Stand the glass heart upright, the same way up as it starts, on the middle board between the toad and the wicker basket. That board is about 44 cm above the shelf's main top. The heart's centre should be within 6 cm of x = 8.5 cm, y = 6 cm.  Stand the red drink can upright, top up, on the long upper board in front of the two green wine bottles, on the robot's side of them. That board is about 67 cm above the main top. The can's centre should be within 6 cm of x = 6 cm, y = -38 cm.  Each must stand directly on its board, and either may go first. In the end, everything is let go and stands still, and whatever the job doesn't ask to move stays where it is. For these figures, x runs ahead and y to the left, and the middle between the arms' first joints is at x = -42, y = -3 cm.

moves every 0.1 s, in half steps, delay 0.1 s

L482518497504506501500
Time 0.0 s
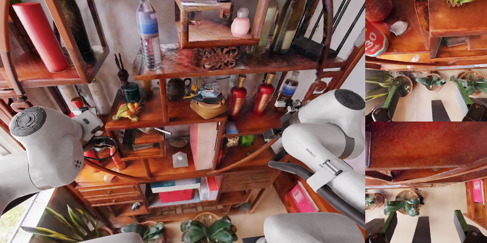C542 R602637375497590544600499510091e600589226 L419629357492586551599503511091e454590209

L465534492510512500500
L447554489516516501500
L438568483520520500500
L436572481522522502500
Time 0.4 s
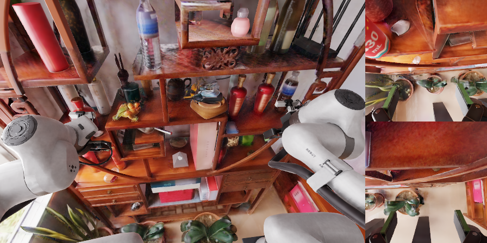C542 R602637375497590544600499510091e600589226 L413635357496584555600501505091e452591207

L456552482518516501500
L460552485518516501500
L458556486520516503500
L449568487522518502500
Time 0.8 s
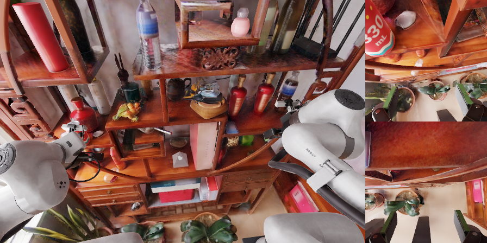C542 R602637375497590544600499510091e600589226 L406644355502579562600500496091e448594205

L461556489518514501500
L463560491518516501500
L462566495518516501500
L456578496520518500500
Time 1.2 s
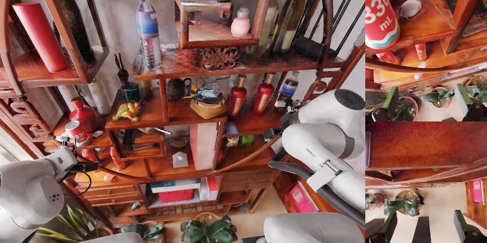C542 R602637375497590544600499510091e600589226 L399653353508572569599500488091e444596203

L467564500516514499500
L473568505514516498500e419512500
L474572510516516499500
L470584511519518497500
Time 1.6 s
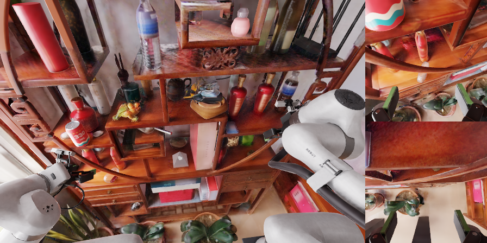C542 R602637375497590544600499510091e600589226 L394663353514565574598500481091e435598202

L476568508513514498500
L474572510513514498500
L472576509512514500500
L468590511514514498500
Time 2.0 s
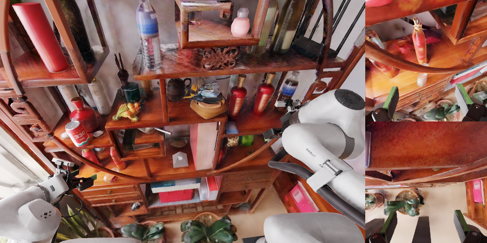C542 R602637375497590544600499510091e600589226 L392674353522558578597499474091e423602203

L474572510512512500500
L477576514513512498500
L481578517514512498500
L482586519517512497500
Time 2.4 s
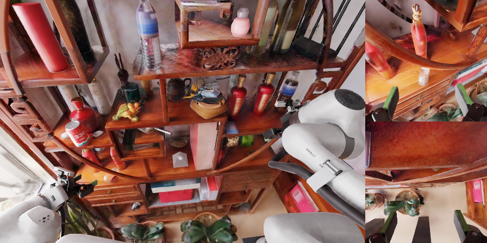C542 R602637375497590544600499510091e600589226 L389686354527553580595499469091e411607204

L487562518515510497500
L490562523517510495500e433598498
L490560525519510495500e442606496
L490562525519510495500
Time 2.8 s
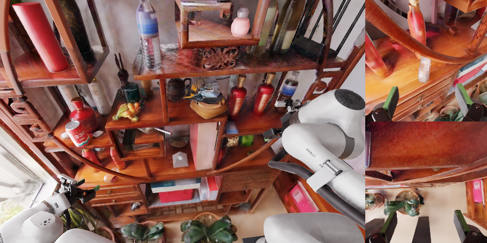C542 R602637375497590544600499510091e600589226 L388698355532549581593499464091e401616206

L492556525519508493500
L496538522515508495500
L497532520513508494500
L497528516511508496500
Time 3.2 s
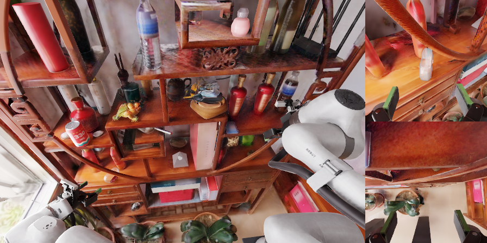C542 R602637375497590544600499510091e600589226 L387705357535543583592499462091e395626206

L498528512511506498500
L498526512509506497500
L500524510509506497500
L500522510509506497500
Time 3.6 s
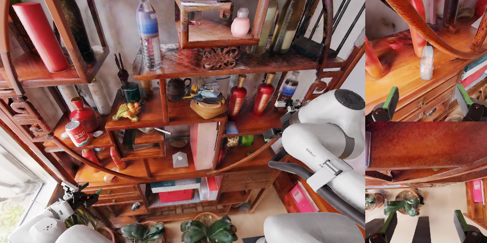C542 R602637375497590544600499510091e600589226 L387709358537539584592499460091e394632206

L500522510509506497500
L500522510507506497500
L500516510506506499500
L501510508504504499500
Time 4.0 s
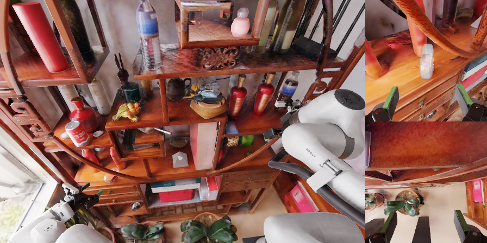C542 R602637375497590544600499510091e600589226 L386712358538537585591499459091e393635206

L501506508
L503506505
L503506505
L503506505
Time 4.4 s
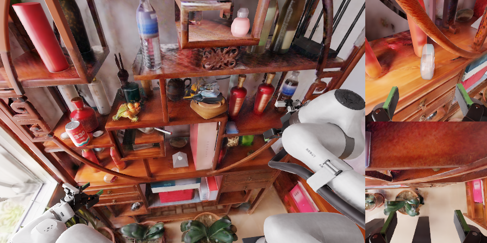C542 R602637375497590544600499510091e600589226 L386712359538537585591499459091e392637206

L501504504
L499502504
hold
hold
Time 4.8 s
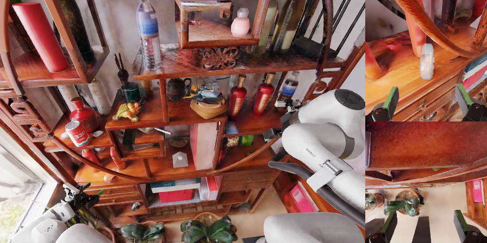C542 R602637375497590544600499510091e600589226 L387713359540536584591500458091e392638206

hold
hold
hold
hold
L506514513500506500484
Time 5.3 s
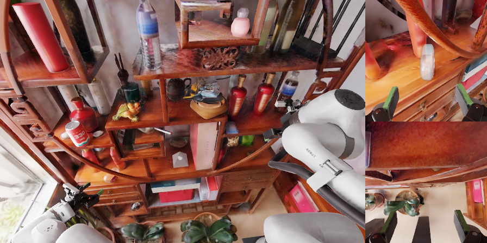C542 R602637375497590544600499510091e600589226 L387713360540536585591500458091e391639207

L510526526502512500484
L516536546502514500474
L518540562504516499486
L521532567504512499486
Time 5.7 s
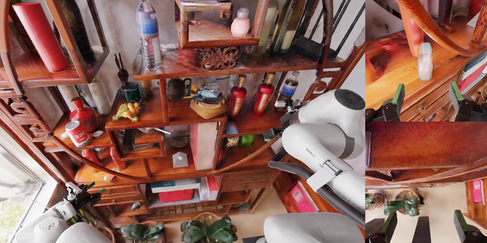C542 R602637375497590544600499510091e600589226 L390717364546536582587499451064e386642212

L521522563504508499495
L519512554
L514506545e466510543
L510504538502498502500e471502538
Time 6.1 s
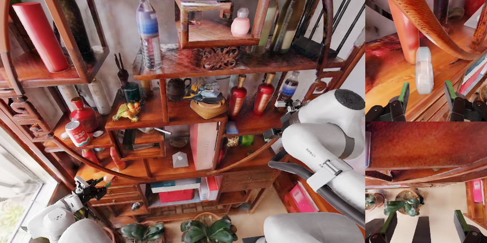C542 R602637375497590544600499510091e600589226 L394719372550534580585499447061e380646219

L508504534
L500502520
L492500509
L487498502500494500489
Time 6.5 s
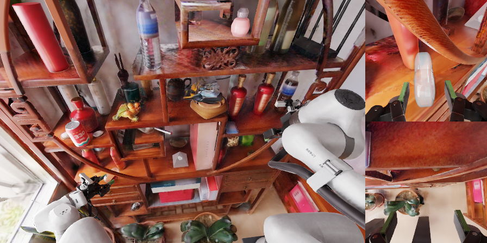C542 R602637375497590544600499510091e600589226 L396720375550535579584500446061e377646222

L486498500500494498489
L490496500500494498492
L492496499
L492496499
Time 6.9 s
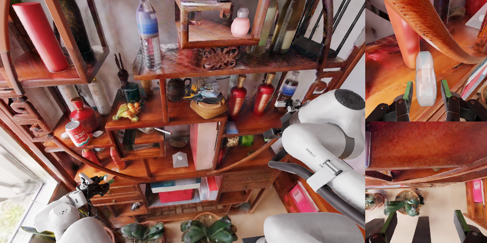C542 R602637375497590544600499510091e600589226 L395720375550535579585500447050e377646223

L492496499
L492496499
L494496499
L498496498
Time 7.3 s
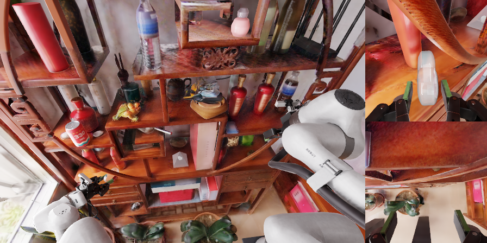C542 R602637375497590544600499510091e600589226 L394720375549534580586499448050e377646223

L500494498
L502494498500500502460
L502494498500500502460
L502496498500500500460
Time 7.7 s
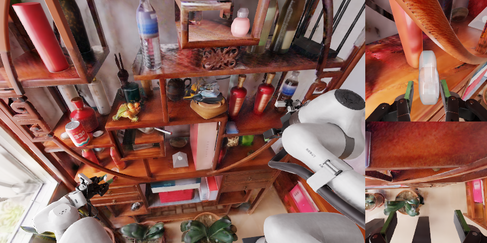C542 R602637375497590544600499510091e600589226 L394720375548534581586500449036e377646222

L500496498500502500464
L500498498500502500471
L500498498500502500471
L500498498500502500471
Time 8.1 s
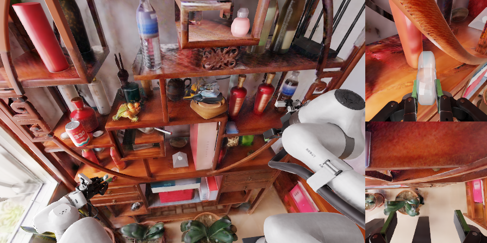C542 R602637375497590544600499510091e600589226 L394720375548534581586500449029e377646222

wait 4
L495484493
L488470490
L471468481
L456472472498498500490
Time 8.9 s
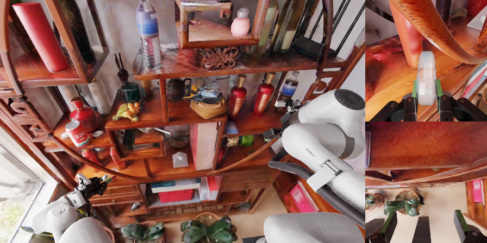C542 R602637375497590544600499510091e600589226 L392718374549534580585501448029e379644220

L443478457e526468468
L432482447
L448488460
L464484451500504498490
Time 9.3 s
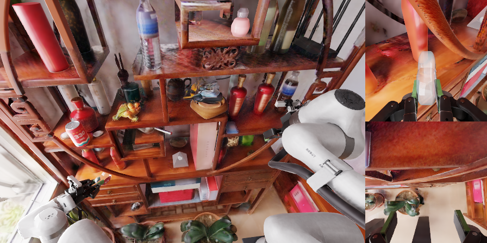C542 R602637375497590544600499510091e600589226 L384715367548535580586500449029e383640216

L480480450502510498490
L489478447502512498490
L488480455502510500490
L492482462500508500490
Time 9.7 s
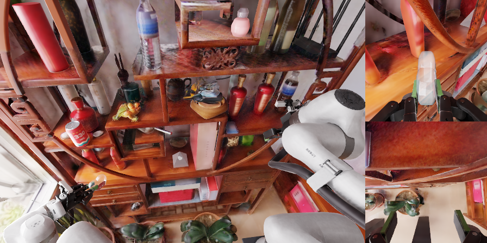C542 R602637375497590544600499510091e600589226 L382712358552535578583500444029e387637211

L495484471500508500490
L498486477500508500490
L497488481500506500490
L497490483
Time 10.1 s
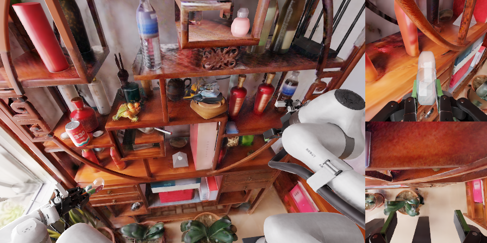C542 R602637375497590544600499510091e600589226 L382710353555535575581500441029e391634208

L497490485502504498490
L497490485
L497488485502504498490
L494490491
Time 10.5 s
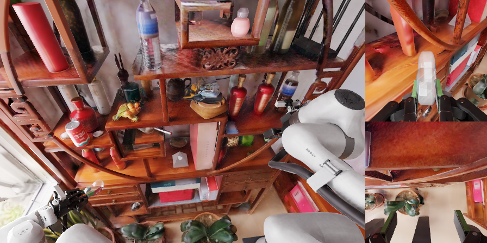C542 R602637375497590544600499510091e600589226 L383709351557535574579500439029e392633207

L493492495
L492496501
L493496503
L493496505
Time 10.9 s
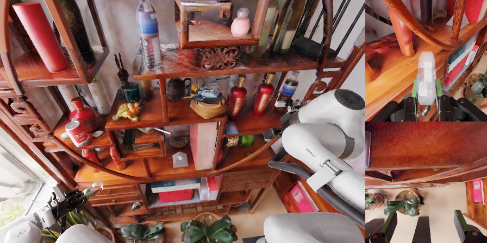C542 R602637375497590544600499510091e600589226 L382709350558535574579500439029e393633207

L493496505
L493498505
L493500503
L497500504
L499500504
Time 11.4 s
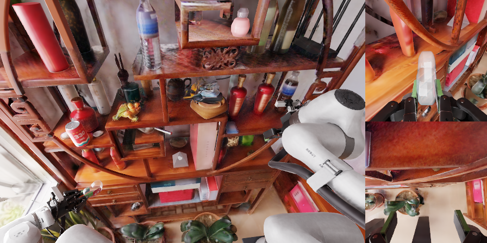C542 R602637375497590544600499510091e600589226 L382708349557535574579500439029e393633207

L499500504
L501500504
L499500504
L499500504
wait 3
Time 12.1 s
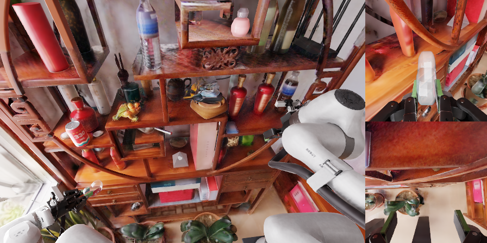C542 R602637375497590544600499510091e600589226 L382709350558535574579500438029e392633207

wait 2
L512466500500506500490
L522432500500512500490
L535392500500516500490
L543366495496518501490
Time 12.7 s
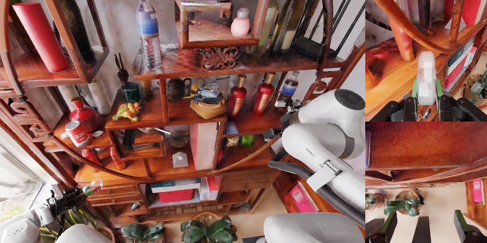C542 R602637375497590544600499510091e600589226 L383701351562533572575502434029e393631207

L553358489494516501490
L560360484490516500490
L566368485490512500490
L567372487490508500490
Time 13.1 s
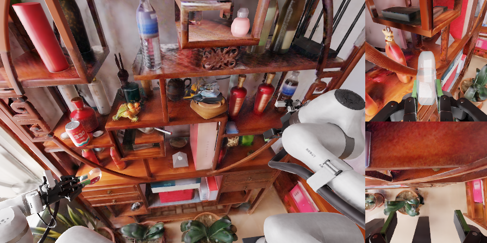C542 R602637375497590544600499510091e600589226 L390677352569532565568503427029e397625205

L568374494490504500490
L568374496490502500490
L567374500490498498490e545486477
L567374502492496499490e540496479
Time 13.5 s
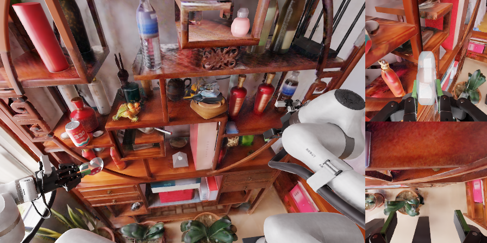C542 R602637375497590544600499510091e600589226 L400655352571534562565503424029e402620203

L568370504494494497490
L572366505497492495490
L576368505499490494490
L580372508499486494490
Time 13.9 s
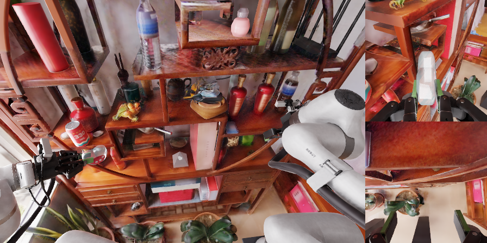C542 R602637375497590544600499510091e600589226 L410635354570536561565502424029e407618201

L585380511501480494490
L591386516501476494490
L598398517501470492490e554508473
L602408518501466492490e559504474
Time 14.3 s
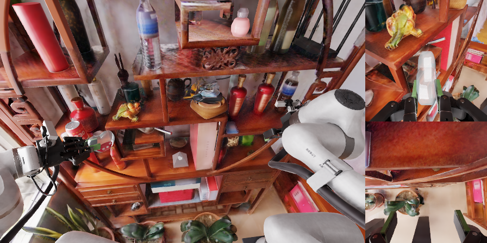C542 R602637375497590544600499510091e600589226 L425616355567535565569502428029e411618199

L594430519501464494490
L582450517501462494490
L566462516501464494490
L564464515503464492490
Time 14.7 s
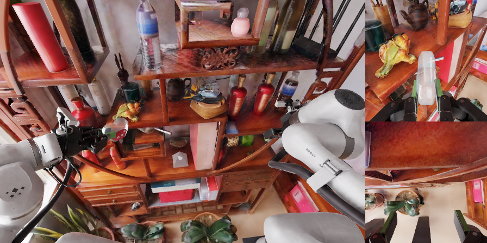C542 R602637375497590544600499510091e600589226 L441606358558535574578501438029e418617197

L564462515503464492490e547500486
L556464514503468492490e547494488
L557468522503466494490
L553472534503464496490
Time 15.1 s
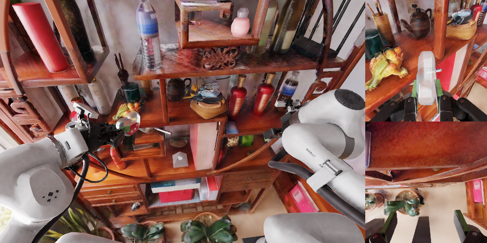C542 R602637375497590544600499510091e600589226 L454600359549533580585501448029e423615196

L538476537503466496490
L534488559503468496490
L531494577503468496490
L522498571501476496490
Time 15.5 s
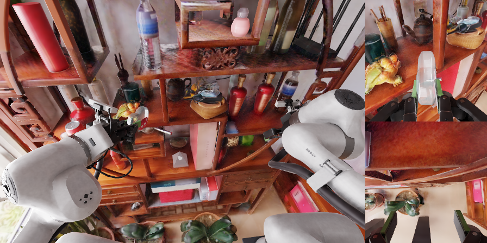C542 R602637375497590544600499510091e600589226 L461598363537532587592501461029e428609197

L521504579501478496490
L517502588501480496490
L516498594503480496490
L519500597501484496490
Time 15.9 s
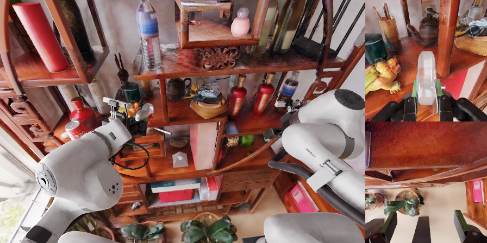C542 R602637375497590544600499510091e600589226 L465602372530532590595501468029e429596205

L518500597501488496490
L514500592503490496490
L511498585503492496490
L504498580503494494490
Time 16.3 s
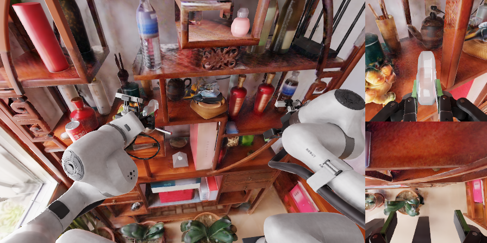C542 R602637375497590544600499510091e600589226 L470605383527534590596501471029e428581219

L497490562505494495490
L494490556505494497490
L492490547506494499490
L491488541506494501490
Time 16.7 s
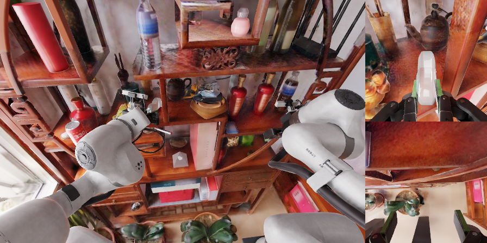C542 R602637375497590544600499510091e600589226 L471607388527534590596499472029e426575228

L488492534506496501490
L487494528504496503490
L486496524
L484492520504496503490
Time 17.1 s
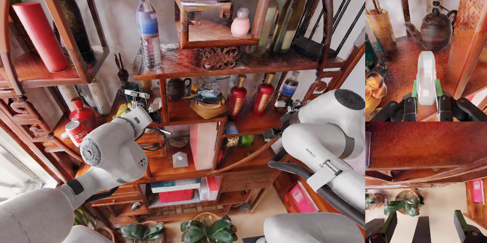C542 R602637375497590544600499510091e600589226 L472609391527535590596498472029e426573231

L483498517
L483504517501496504490
L483506517
L483506517
L483506515
L483506515
L483506515
L483506515
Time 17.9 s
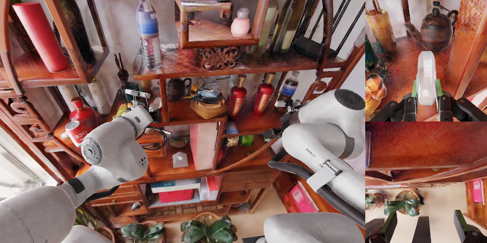C542 R602637375497590544600499510091e600589226 L472609391526535590596499472029e426573233

L486506512
L488506508
L493506503
L496506499
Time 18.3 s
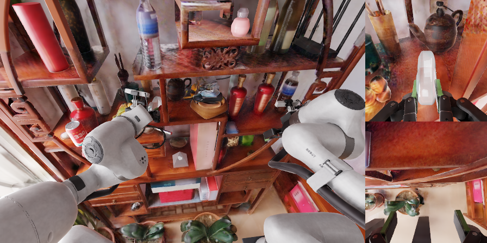C542 R602637375497590544600499510091e600589226 L470609393525535590596500474029e427572234

L498506498
L498506498
L498506498
L500502498500500500517
L502500498500500500517
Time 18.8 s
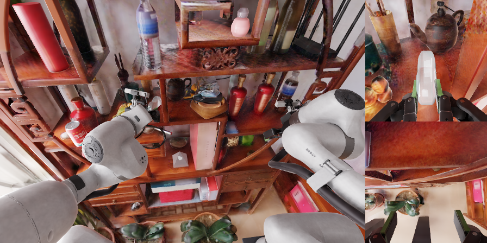C542 R602637375497590544600499510091e600589226 L470609393525535590596500474029e427572234

L497496481498500500517
L492490462496500499510
L485480432494500501500
L480472405492500501500
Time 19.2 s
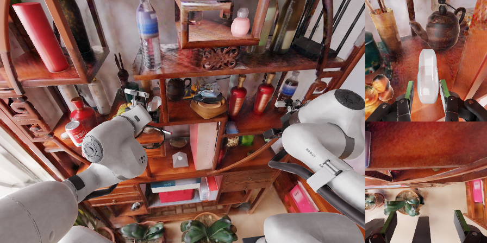C542 R602637375497590544600499510091e600589226 L468609391524538589596501474046e430575228

L485472412
L483472402492498499505
L484476396488496498505
L470478393484492499513
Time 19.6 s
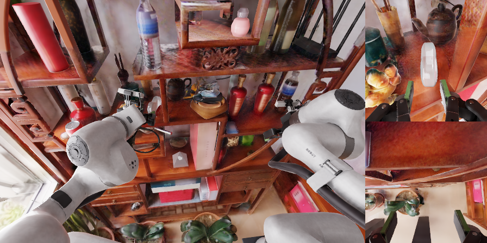C542 R602637375497590544600499510091e600589226 L466606382524543587596501473051e437584215

L452478394483488503509e603634386
L450482406485488503507e593620411
L438488424487486502511
L429494443492486501511
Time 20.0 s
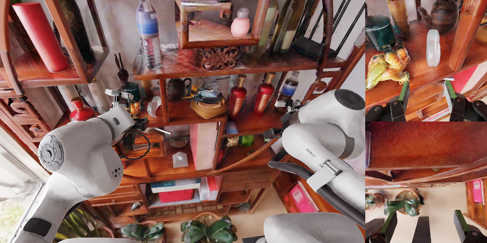C542 R602637375497590544600499510091e600589226 L457603370519550584597501477063e448596203

L422498456492486499509
L415504465492486499510
L414506469494486499510
L414508471494486499507
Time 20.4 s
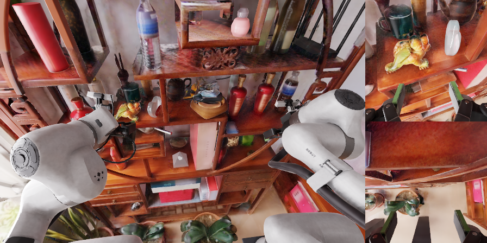C542 R602637375497590544600499510091e600589226 L444604366512553584599500485082e455601200

L413512473496482499505
L413516473498480502505
L415520475498478502500
L415526477500476502500
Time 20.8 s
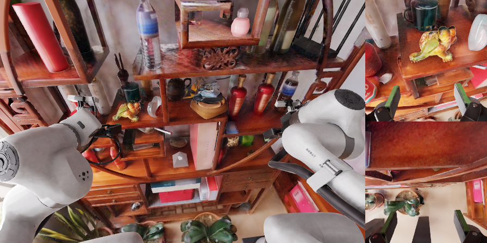C542 R602637375497590544600499510091e600589226 L429606364504555583600499496087e461602201

L414528479500474502500
L414530483502472502500
L413532487504468503500
L411536488504466503500e562490531
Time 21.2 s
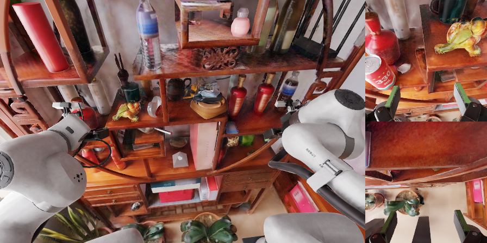C542 R602637375497590544600499510091e600589226 L416611362492555583600500509087e468601204

L414538493502466500500e557482536
L419538496502466500500
L429532500502466498500
L441528502502470498500
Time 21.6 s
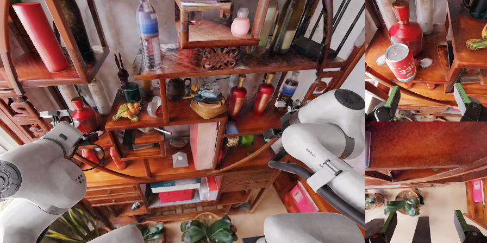C542 R602637375497590544600499510091e600589226 L402617360479555581597501525087e474598208

L453522502502474498500
L467514502505480497500
L475510504505482497500
L479508504505484497500
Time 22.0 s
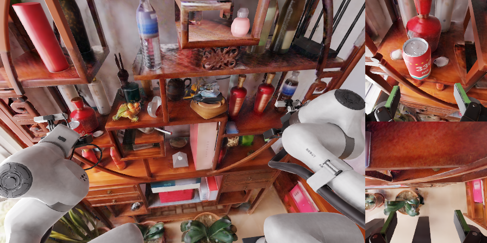C542 R602637375497590544600499510091e600589226 L395621360470554578594502535087e477594213

L483508503505486497500
L483508503504488499500
L486506502504488499500e522488524
L486506502503488496500e524490527
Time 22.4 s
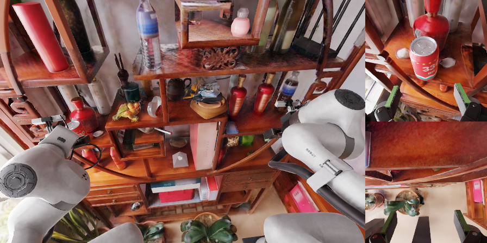C542 R602637375497590544600499510091e600589226 L392622360467554578592501539087e477592216

L486504502502488498500
L486502500502490500500
L493498503502494500500
L500496502
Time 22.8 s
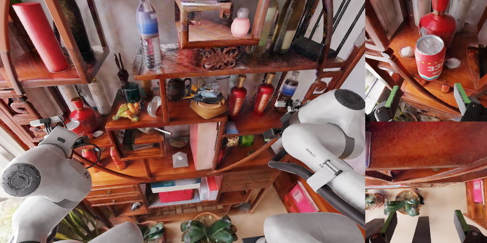C542 R602637375497590544600499510091e600589226 L390623360464554576591500542087e479591218

L502494502
L502492502
L504492503
L502492502
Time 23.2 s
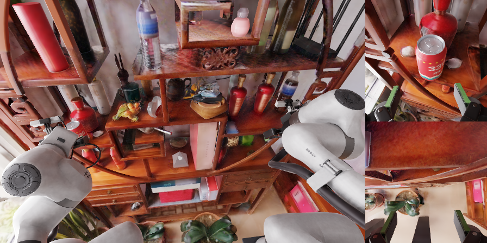C542 R602637375497590544600499510091e600589226 L390623360464554576590500543087e479590218

L502494500
L500494500
L500496500
L500496500
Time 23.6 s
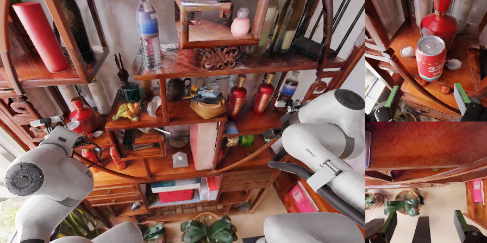C542 R602637375497590544600499510091e600589226 L390623360463554576590500544087e480590219

hold
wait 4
L498506512504506501500
L494512523508510503500
L489522541513518504500
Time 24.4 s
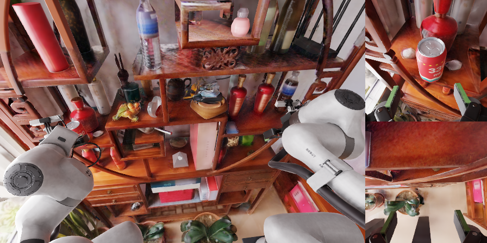C542 R602637375497590544600499510091e600589226 L388622361463550578591501542087e473588218

L488534557516526503500
L490544567514526502500
L491548574512524500500
L493542572508516501500
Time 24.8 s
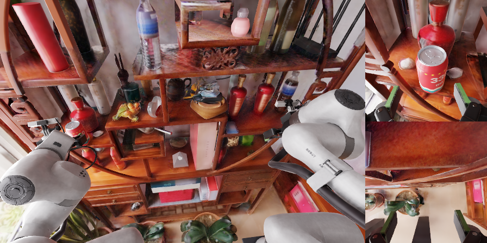C542 R602637375497590544600499510091e600589226 L386625367470543585594500533087e455583217

L492532570506510501500
L491522563504506503500
L490516559
L489514553
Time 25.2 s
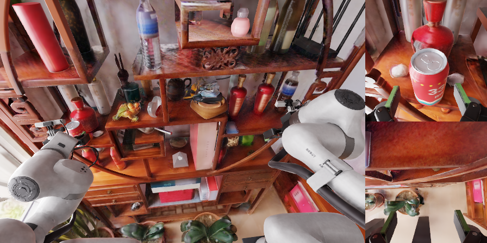C542 R602637375497590544600499510091e600589226 L384629376473540588595499530087e433577223

L491512549502504502500e423482556
L495508538e442488541
L501506529
L505502519
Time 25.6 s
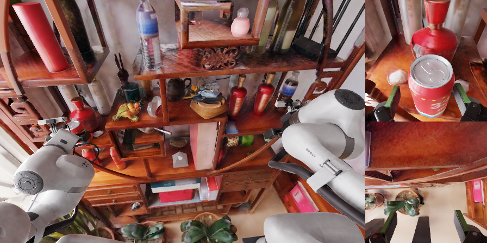C542 R602637375497590544600499510091e600589226 L383630379473540588596499530087e426576228

L504502513
L506502509500502502460
L506502509500502502460
L506502509500502502460
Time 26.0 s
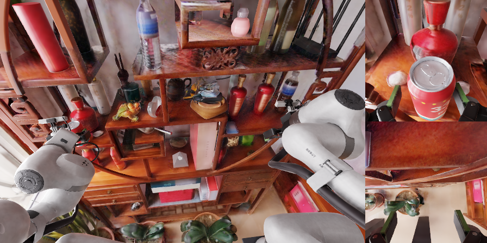C542 R602637375497590544600499510091e600589226 L383630380473539588596500529073e425575229

L505502507500502500460
L501502504500500500460
L502504502500500498460
L502502502500500498460
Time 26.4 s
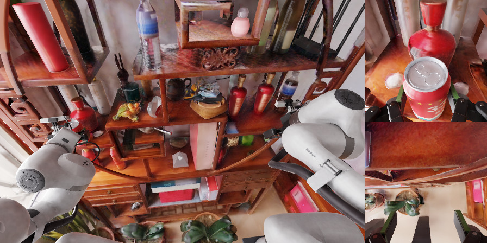C542 R602637375497590544600499510091e600589226 L383630381474539588596501528066e424575229

L502502500
hold
hold
hold
L503484492498500498490
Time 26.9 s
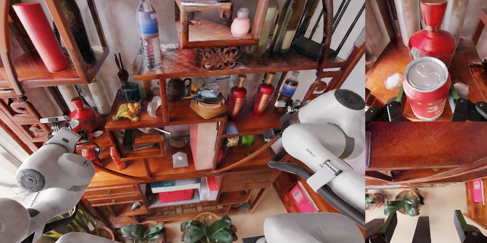C542 R602637375497590544600499510091e600589226 L383630381474539588596500529066e426575229

L507464485496500497490
L512452466494504497490
L511438447492506499490
L513428425494512499490
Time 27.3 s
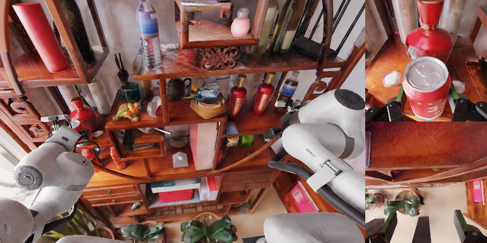C542 R602637375497590544600499510091e600589226 L385629379476544586596500527066e434576226

L520420410496516499490
L519426426502514500490
L528422422504516503490e623582422
L537426419501518506490e622588432
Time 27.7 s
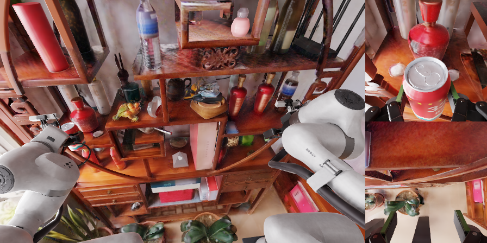C542 R602637375497590544600499510091e600589226 L386623370483549585598497521066e451582217

L538432423499518506490
L561414430501520508490
L586400440503524509490
L615390459503526509490
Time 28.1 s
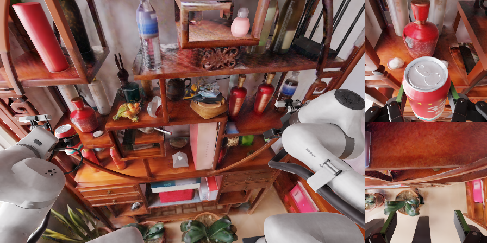C542 R602637375497590544600499510091e600589226 L392617361491552585599497512066e463591210

L631388472505524507490
L639390484505522507490
L642394490505522505490
L619410495505520505490
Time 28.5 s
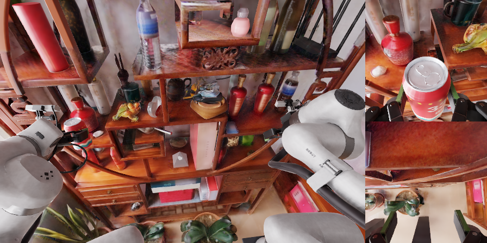C542 R602637375497590544600499510091e600589226 L410605359500553585600499501066e468599205

L594426496506516503490
L570442496506512501490
L554452495506510501490
L546456494506508501490
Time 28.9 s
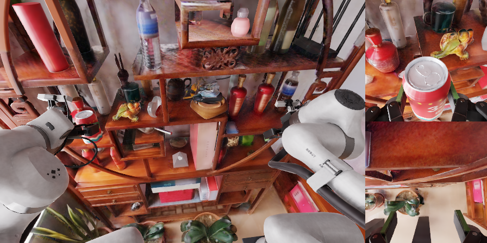C542 R602637375497590544600499510091e600589226 L419599359504553585600499495066e468602203

L542456493506508501490
L542456491506506501490
L542456491508506501490
L542456491508506501490
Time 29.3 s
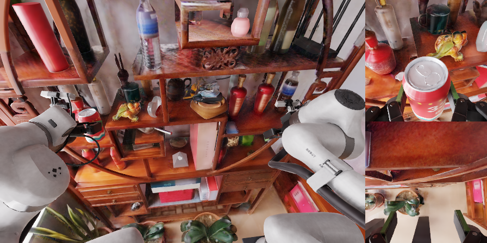C542 R602637375497590544600499510091e600589226 L422597360506553585600500494066e467602203

L540460493508506501490
L536462492506506499490
L530466491506506499490e519514497
L528466491506506499490e518514499
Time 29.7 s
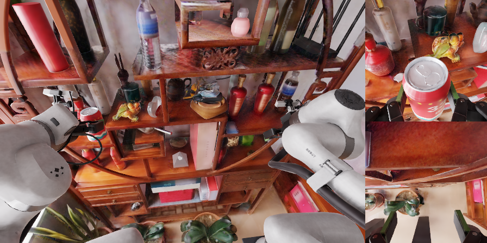C542 R602637375497590544600499510091e600589226 L424596360506553585600499493066e467602203

L524468492508504501490
L522468492508504503490
L516474491506504503490
L508484491
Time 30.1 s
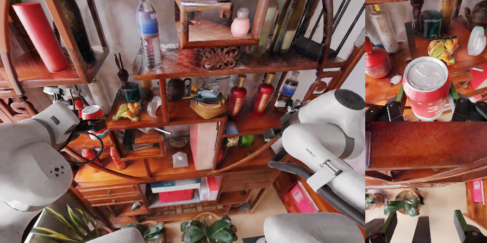C542 R602637375497590544600499510091e600589226 L427593359509551586600499491066e468603203

L499492494
L494500497
L496504501
L497504504
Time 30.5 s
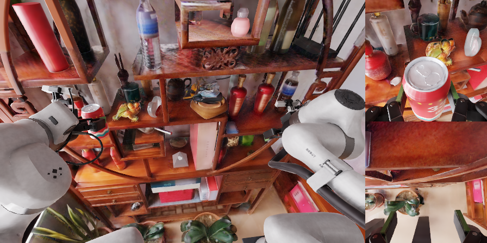C542 R602637375497590544600499510091e600589226 L427592358508550586600500490066e469604203

L499504504
L499504504
L499504504
L499504504
L499504504
L499504504
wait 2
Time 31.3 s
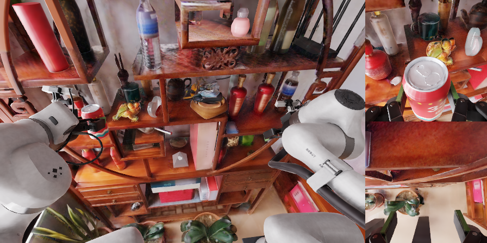C542 R602637375497590544600499510091e600589226 L427592359508551586600500490066e469604203

hold
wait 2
L534470504504510501490
L568442506508520499490
L602414510511530498490
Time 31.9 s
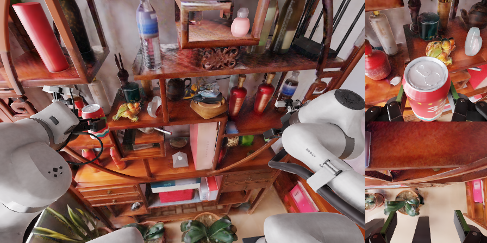C542 R602637375497590544600499510091e600589226 L429591359510550586599500488066e467603202

L624398512511536498490
L630394511509540497490
L629394515507540497490
L627394516507540495490
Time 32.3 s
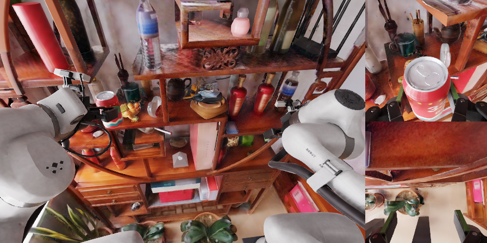C542 R602637375497590544600499510091e600589226 L448577360526544586596501471066e459601201

L626396520507540495490
L626400520505536495490
L628404521505534497490
L618416521505528497490e450440544
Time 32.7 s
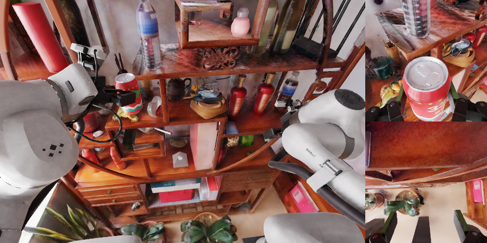C542 R602637375497590544600499510091e600589226 L467563362542539582589500454066e451595204

L606428521503522496490e460446542
L594434521503518496490
L564450517503510494490
L564452517503506494490
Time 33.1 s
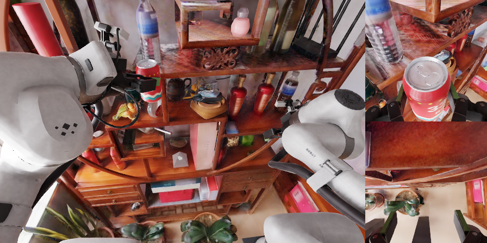C542 R602637375497590544600499510091e600589226 L483554364552537577583502444066e446588209

L568452516503506494490
L580448516503506492490
L563456513501504492490
L567458514501502492490
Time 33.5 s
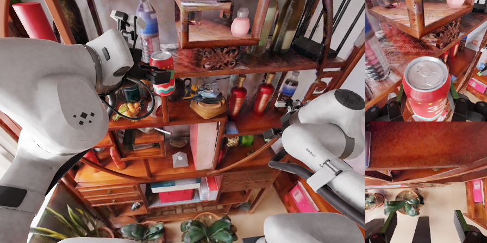C542 R602637375497590544600499510091e600589226 L493550365555535576581502441066e446585212

L570458516501502492490
L584454517501502492490
L565462513501500494490
L568462516501498494490
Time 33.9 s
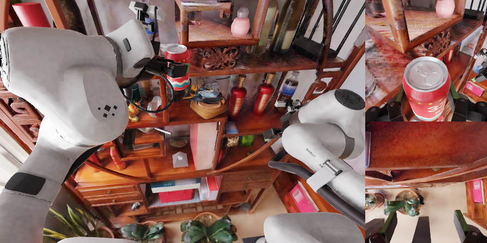C542 R602637375497590544600499510091e600589226 L505546366557534575579502439066e447582216

L570462516501498492490
L580458518503496492490
L588460520503494492490
L592462522501492492490
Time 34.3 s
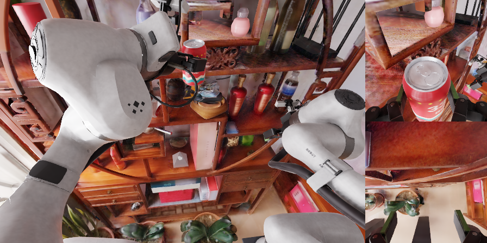C542 R602637375497590544600499510091e600589226 L515544367558532575579502439066e449579219

L585462525501490494490
L583462527501490494490
L582462529503488494490
L578462528503488494490
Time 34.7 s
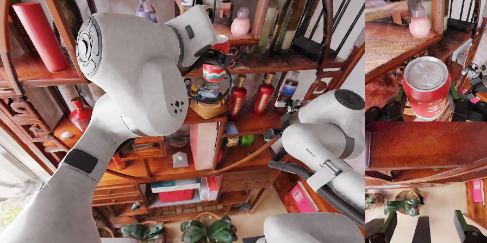C542 R602637375497590544600499510091e600589226 L532541369557531576580501440066e456577224

L580462528503488494490e545482543
L580462528505488497490e547484545
L574462527505488497490
L578460528505488497490
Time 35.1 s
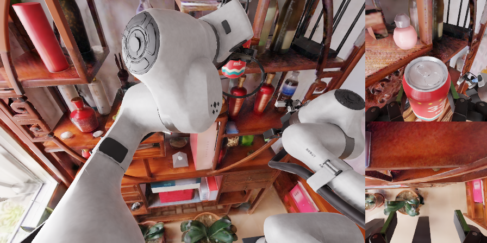C542 R602637375497590544600499510091e600589226 L544540371555530578581500442066e462575228

L580460528505488497490
L574460527505488495490
L576460528505488495490
L578458528505488495490
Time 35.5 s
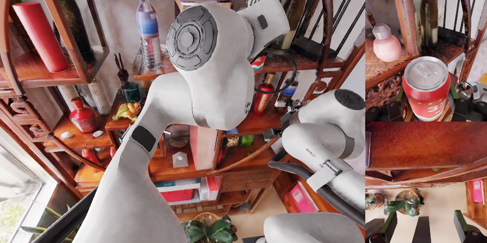C542 R602637375497590544600499510091e600589226 L557538372553529580583500444066e469575233

L572460527505490497490
L576458530505490497490
L577460534505488497490
L569462535505488497490
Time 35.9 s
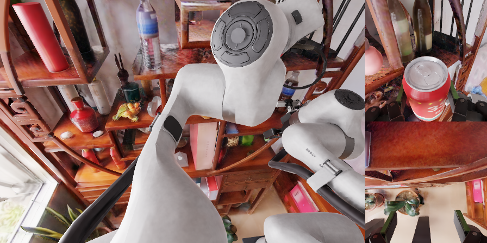C542 R602637375497590544600499510091e600589226 L569536375551528581585500447066e478576239

L567466544505488497490
L568468555503488496490
L554472550502490498490
L550476564500488498490
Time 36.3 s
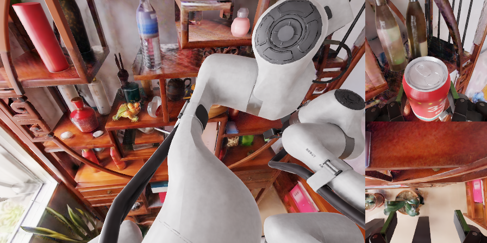C542 R602637375497590544600499510091e600589226 L581535380548526584587500450066e486577247

L546478571500488500490
L532478558500490500490
L529480564500490500490
L527484566498490500490
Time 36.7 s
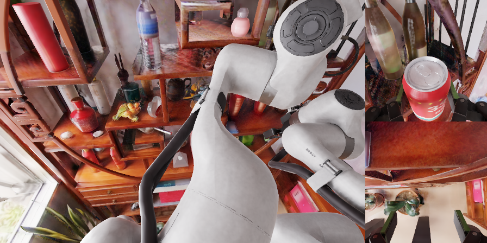C542 R602637375497590544600499510091e600589226 L587535389546526585588500453066e493579258

L528492570498488502490
L528500574495488503490
L522506569495488503490
L519512564495488505490
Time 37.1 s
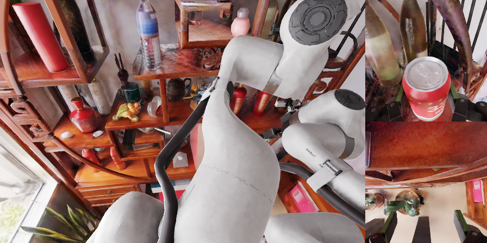C542 R602637375497590544600499510091e600589226 L593537398544529585589499454066e497582268

L516516558495488505490
L517518554495488505490
L511510539497488504490
L506512534497490504490
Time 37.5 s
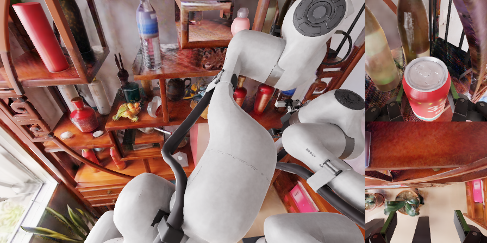C542 R602637375497590544600499510091e600589226 L595541405541534585590500456066e499584277

L505514527497490504490
L502514523498492502490
L499516520498492502490
L497516516496492501490
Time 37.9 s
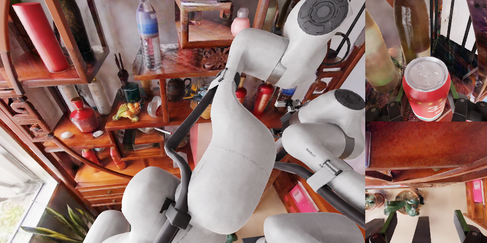C542 R602637375497590544600499510091e600589226 L597543407540536584590500457066e501586281

L496518513496492501490
L496512511498494502490
L496512513498494500490
L494516513496494501490
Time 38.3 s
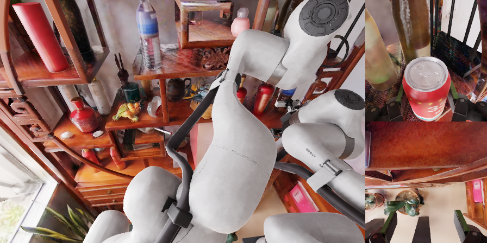C542 R602637375497590544600499510091e600589226 L597546407539538584591500458066e501586281

L492518513496494501490
L491514515498494502490
L491514515498494502490
L491514515498494502490
L491514515498494502490
L491514515498494502490
L492514513498494502490
L492514513498494502490
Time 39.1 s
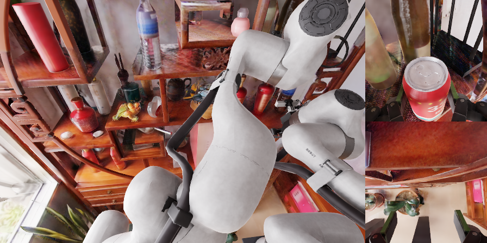C542 R602637375497590544600499510091e600589226 L597546407539539584591500458066e501586282

L494514509
L497514508
L497514506
L497514504
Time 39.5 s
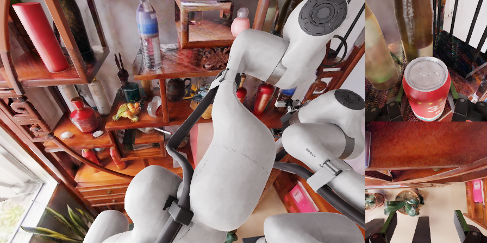C542 R602637375497590544600499510091e600589226 L596546408538539584591500459066e501587282

L497512504
L497512504
L500506500500500502520
L500500498500500500520
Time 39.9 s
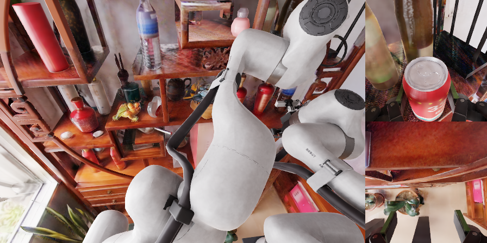C542 R602637375497590544600499510091e600589226 L596546408538539584591500459066e501587282

L492498478500500500520
L485490459500498500513
L475484433
L470482419
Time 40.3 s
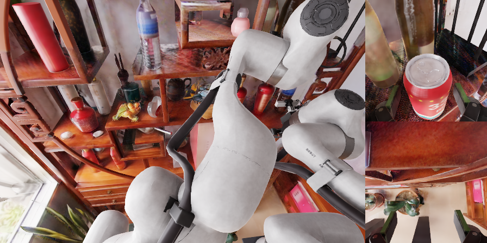C542 R602637375497590544600499510091e600589226 L595546406536539585592501461086e501586279

L468486419
L465492431
L470498454
L472500465
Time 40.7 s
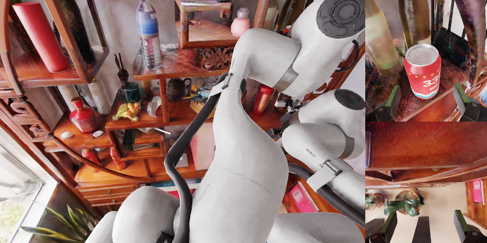C542 R602637375497590544600499510091e600589226 L592544396535539585592501462086e500584269

L477500472
L479498472
L483496471
L483494471500506498500
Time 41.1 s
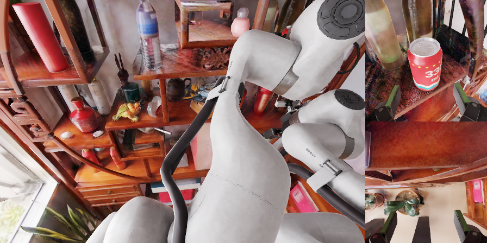C542 R602637375497590544600499510091e600589226 L590545393534540585593501463086e499583265

L485494471500506498500
L484494473500506498500
L486494477502506498500
L487496483502506498500
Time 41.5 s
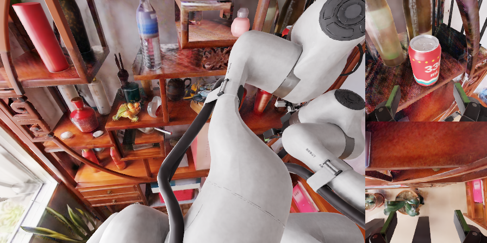C542 R602637375497590544600499510091e600589226 L589544390534540585593500463086e498583262

L490496488502506498500
L491496492
L491496492
L491494492
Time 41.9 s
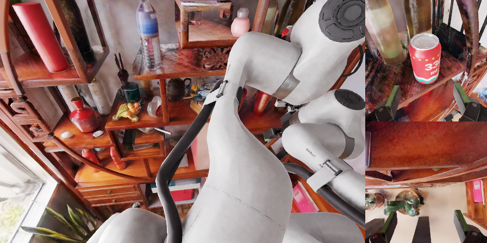C542 R602637375497590544600499510091e600589226 L589544390534540585593500463086e497582260

L494496491
L497498491
L499500496
hold
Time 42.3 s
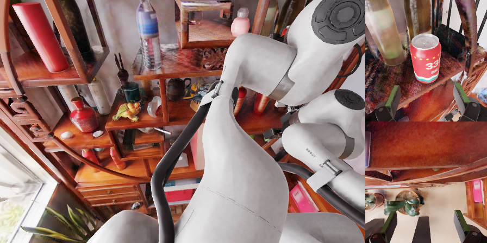C542 R602637375497590544600499510091e600589226 L588544388537539584592500460086e495581259

hold
hold
hold
hold
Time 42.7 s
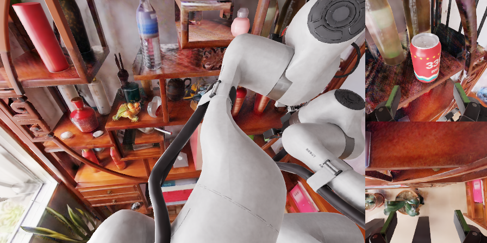C542 R602637375497590544600499510091e600589226 L588544388537539584592500460086e495581259

hold
hold
hold
hold
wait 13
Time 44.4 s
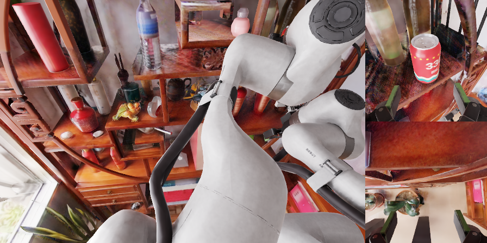C542 R602637375497590544600499510091e600589226 L588544389537539585592500460086e495581259

hold
hold
hold
hold
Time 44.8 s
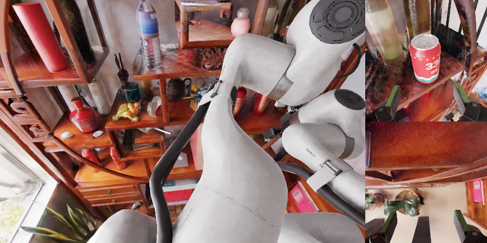C542 R602637375497590544600499510091e600589226 L588544389537539585592500460086e495581259

hold
hold
hold
hold
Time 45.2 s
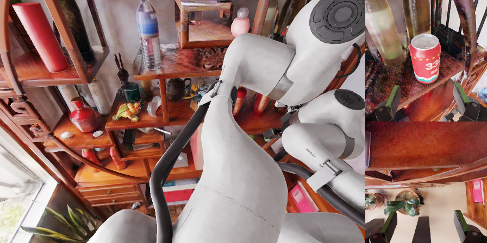C542 R602637375497590544600499510091e600589226 L588544389537539585592500460086e495581259

done
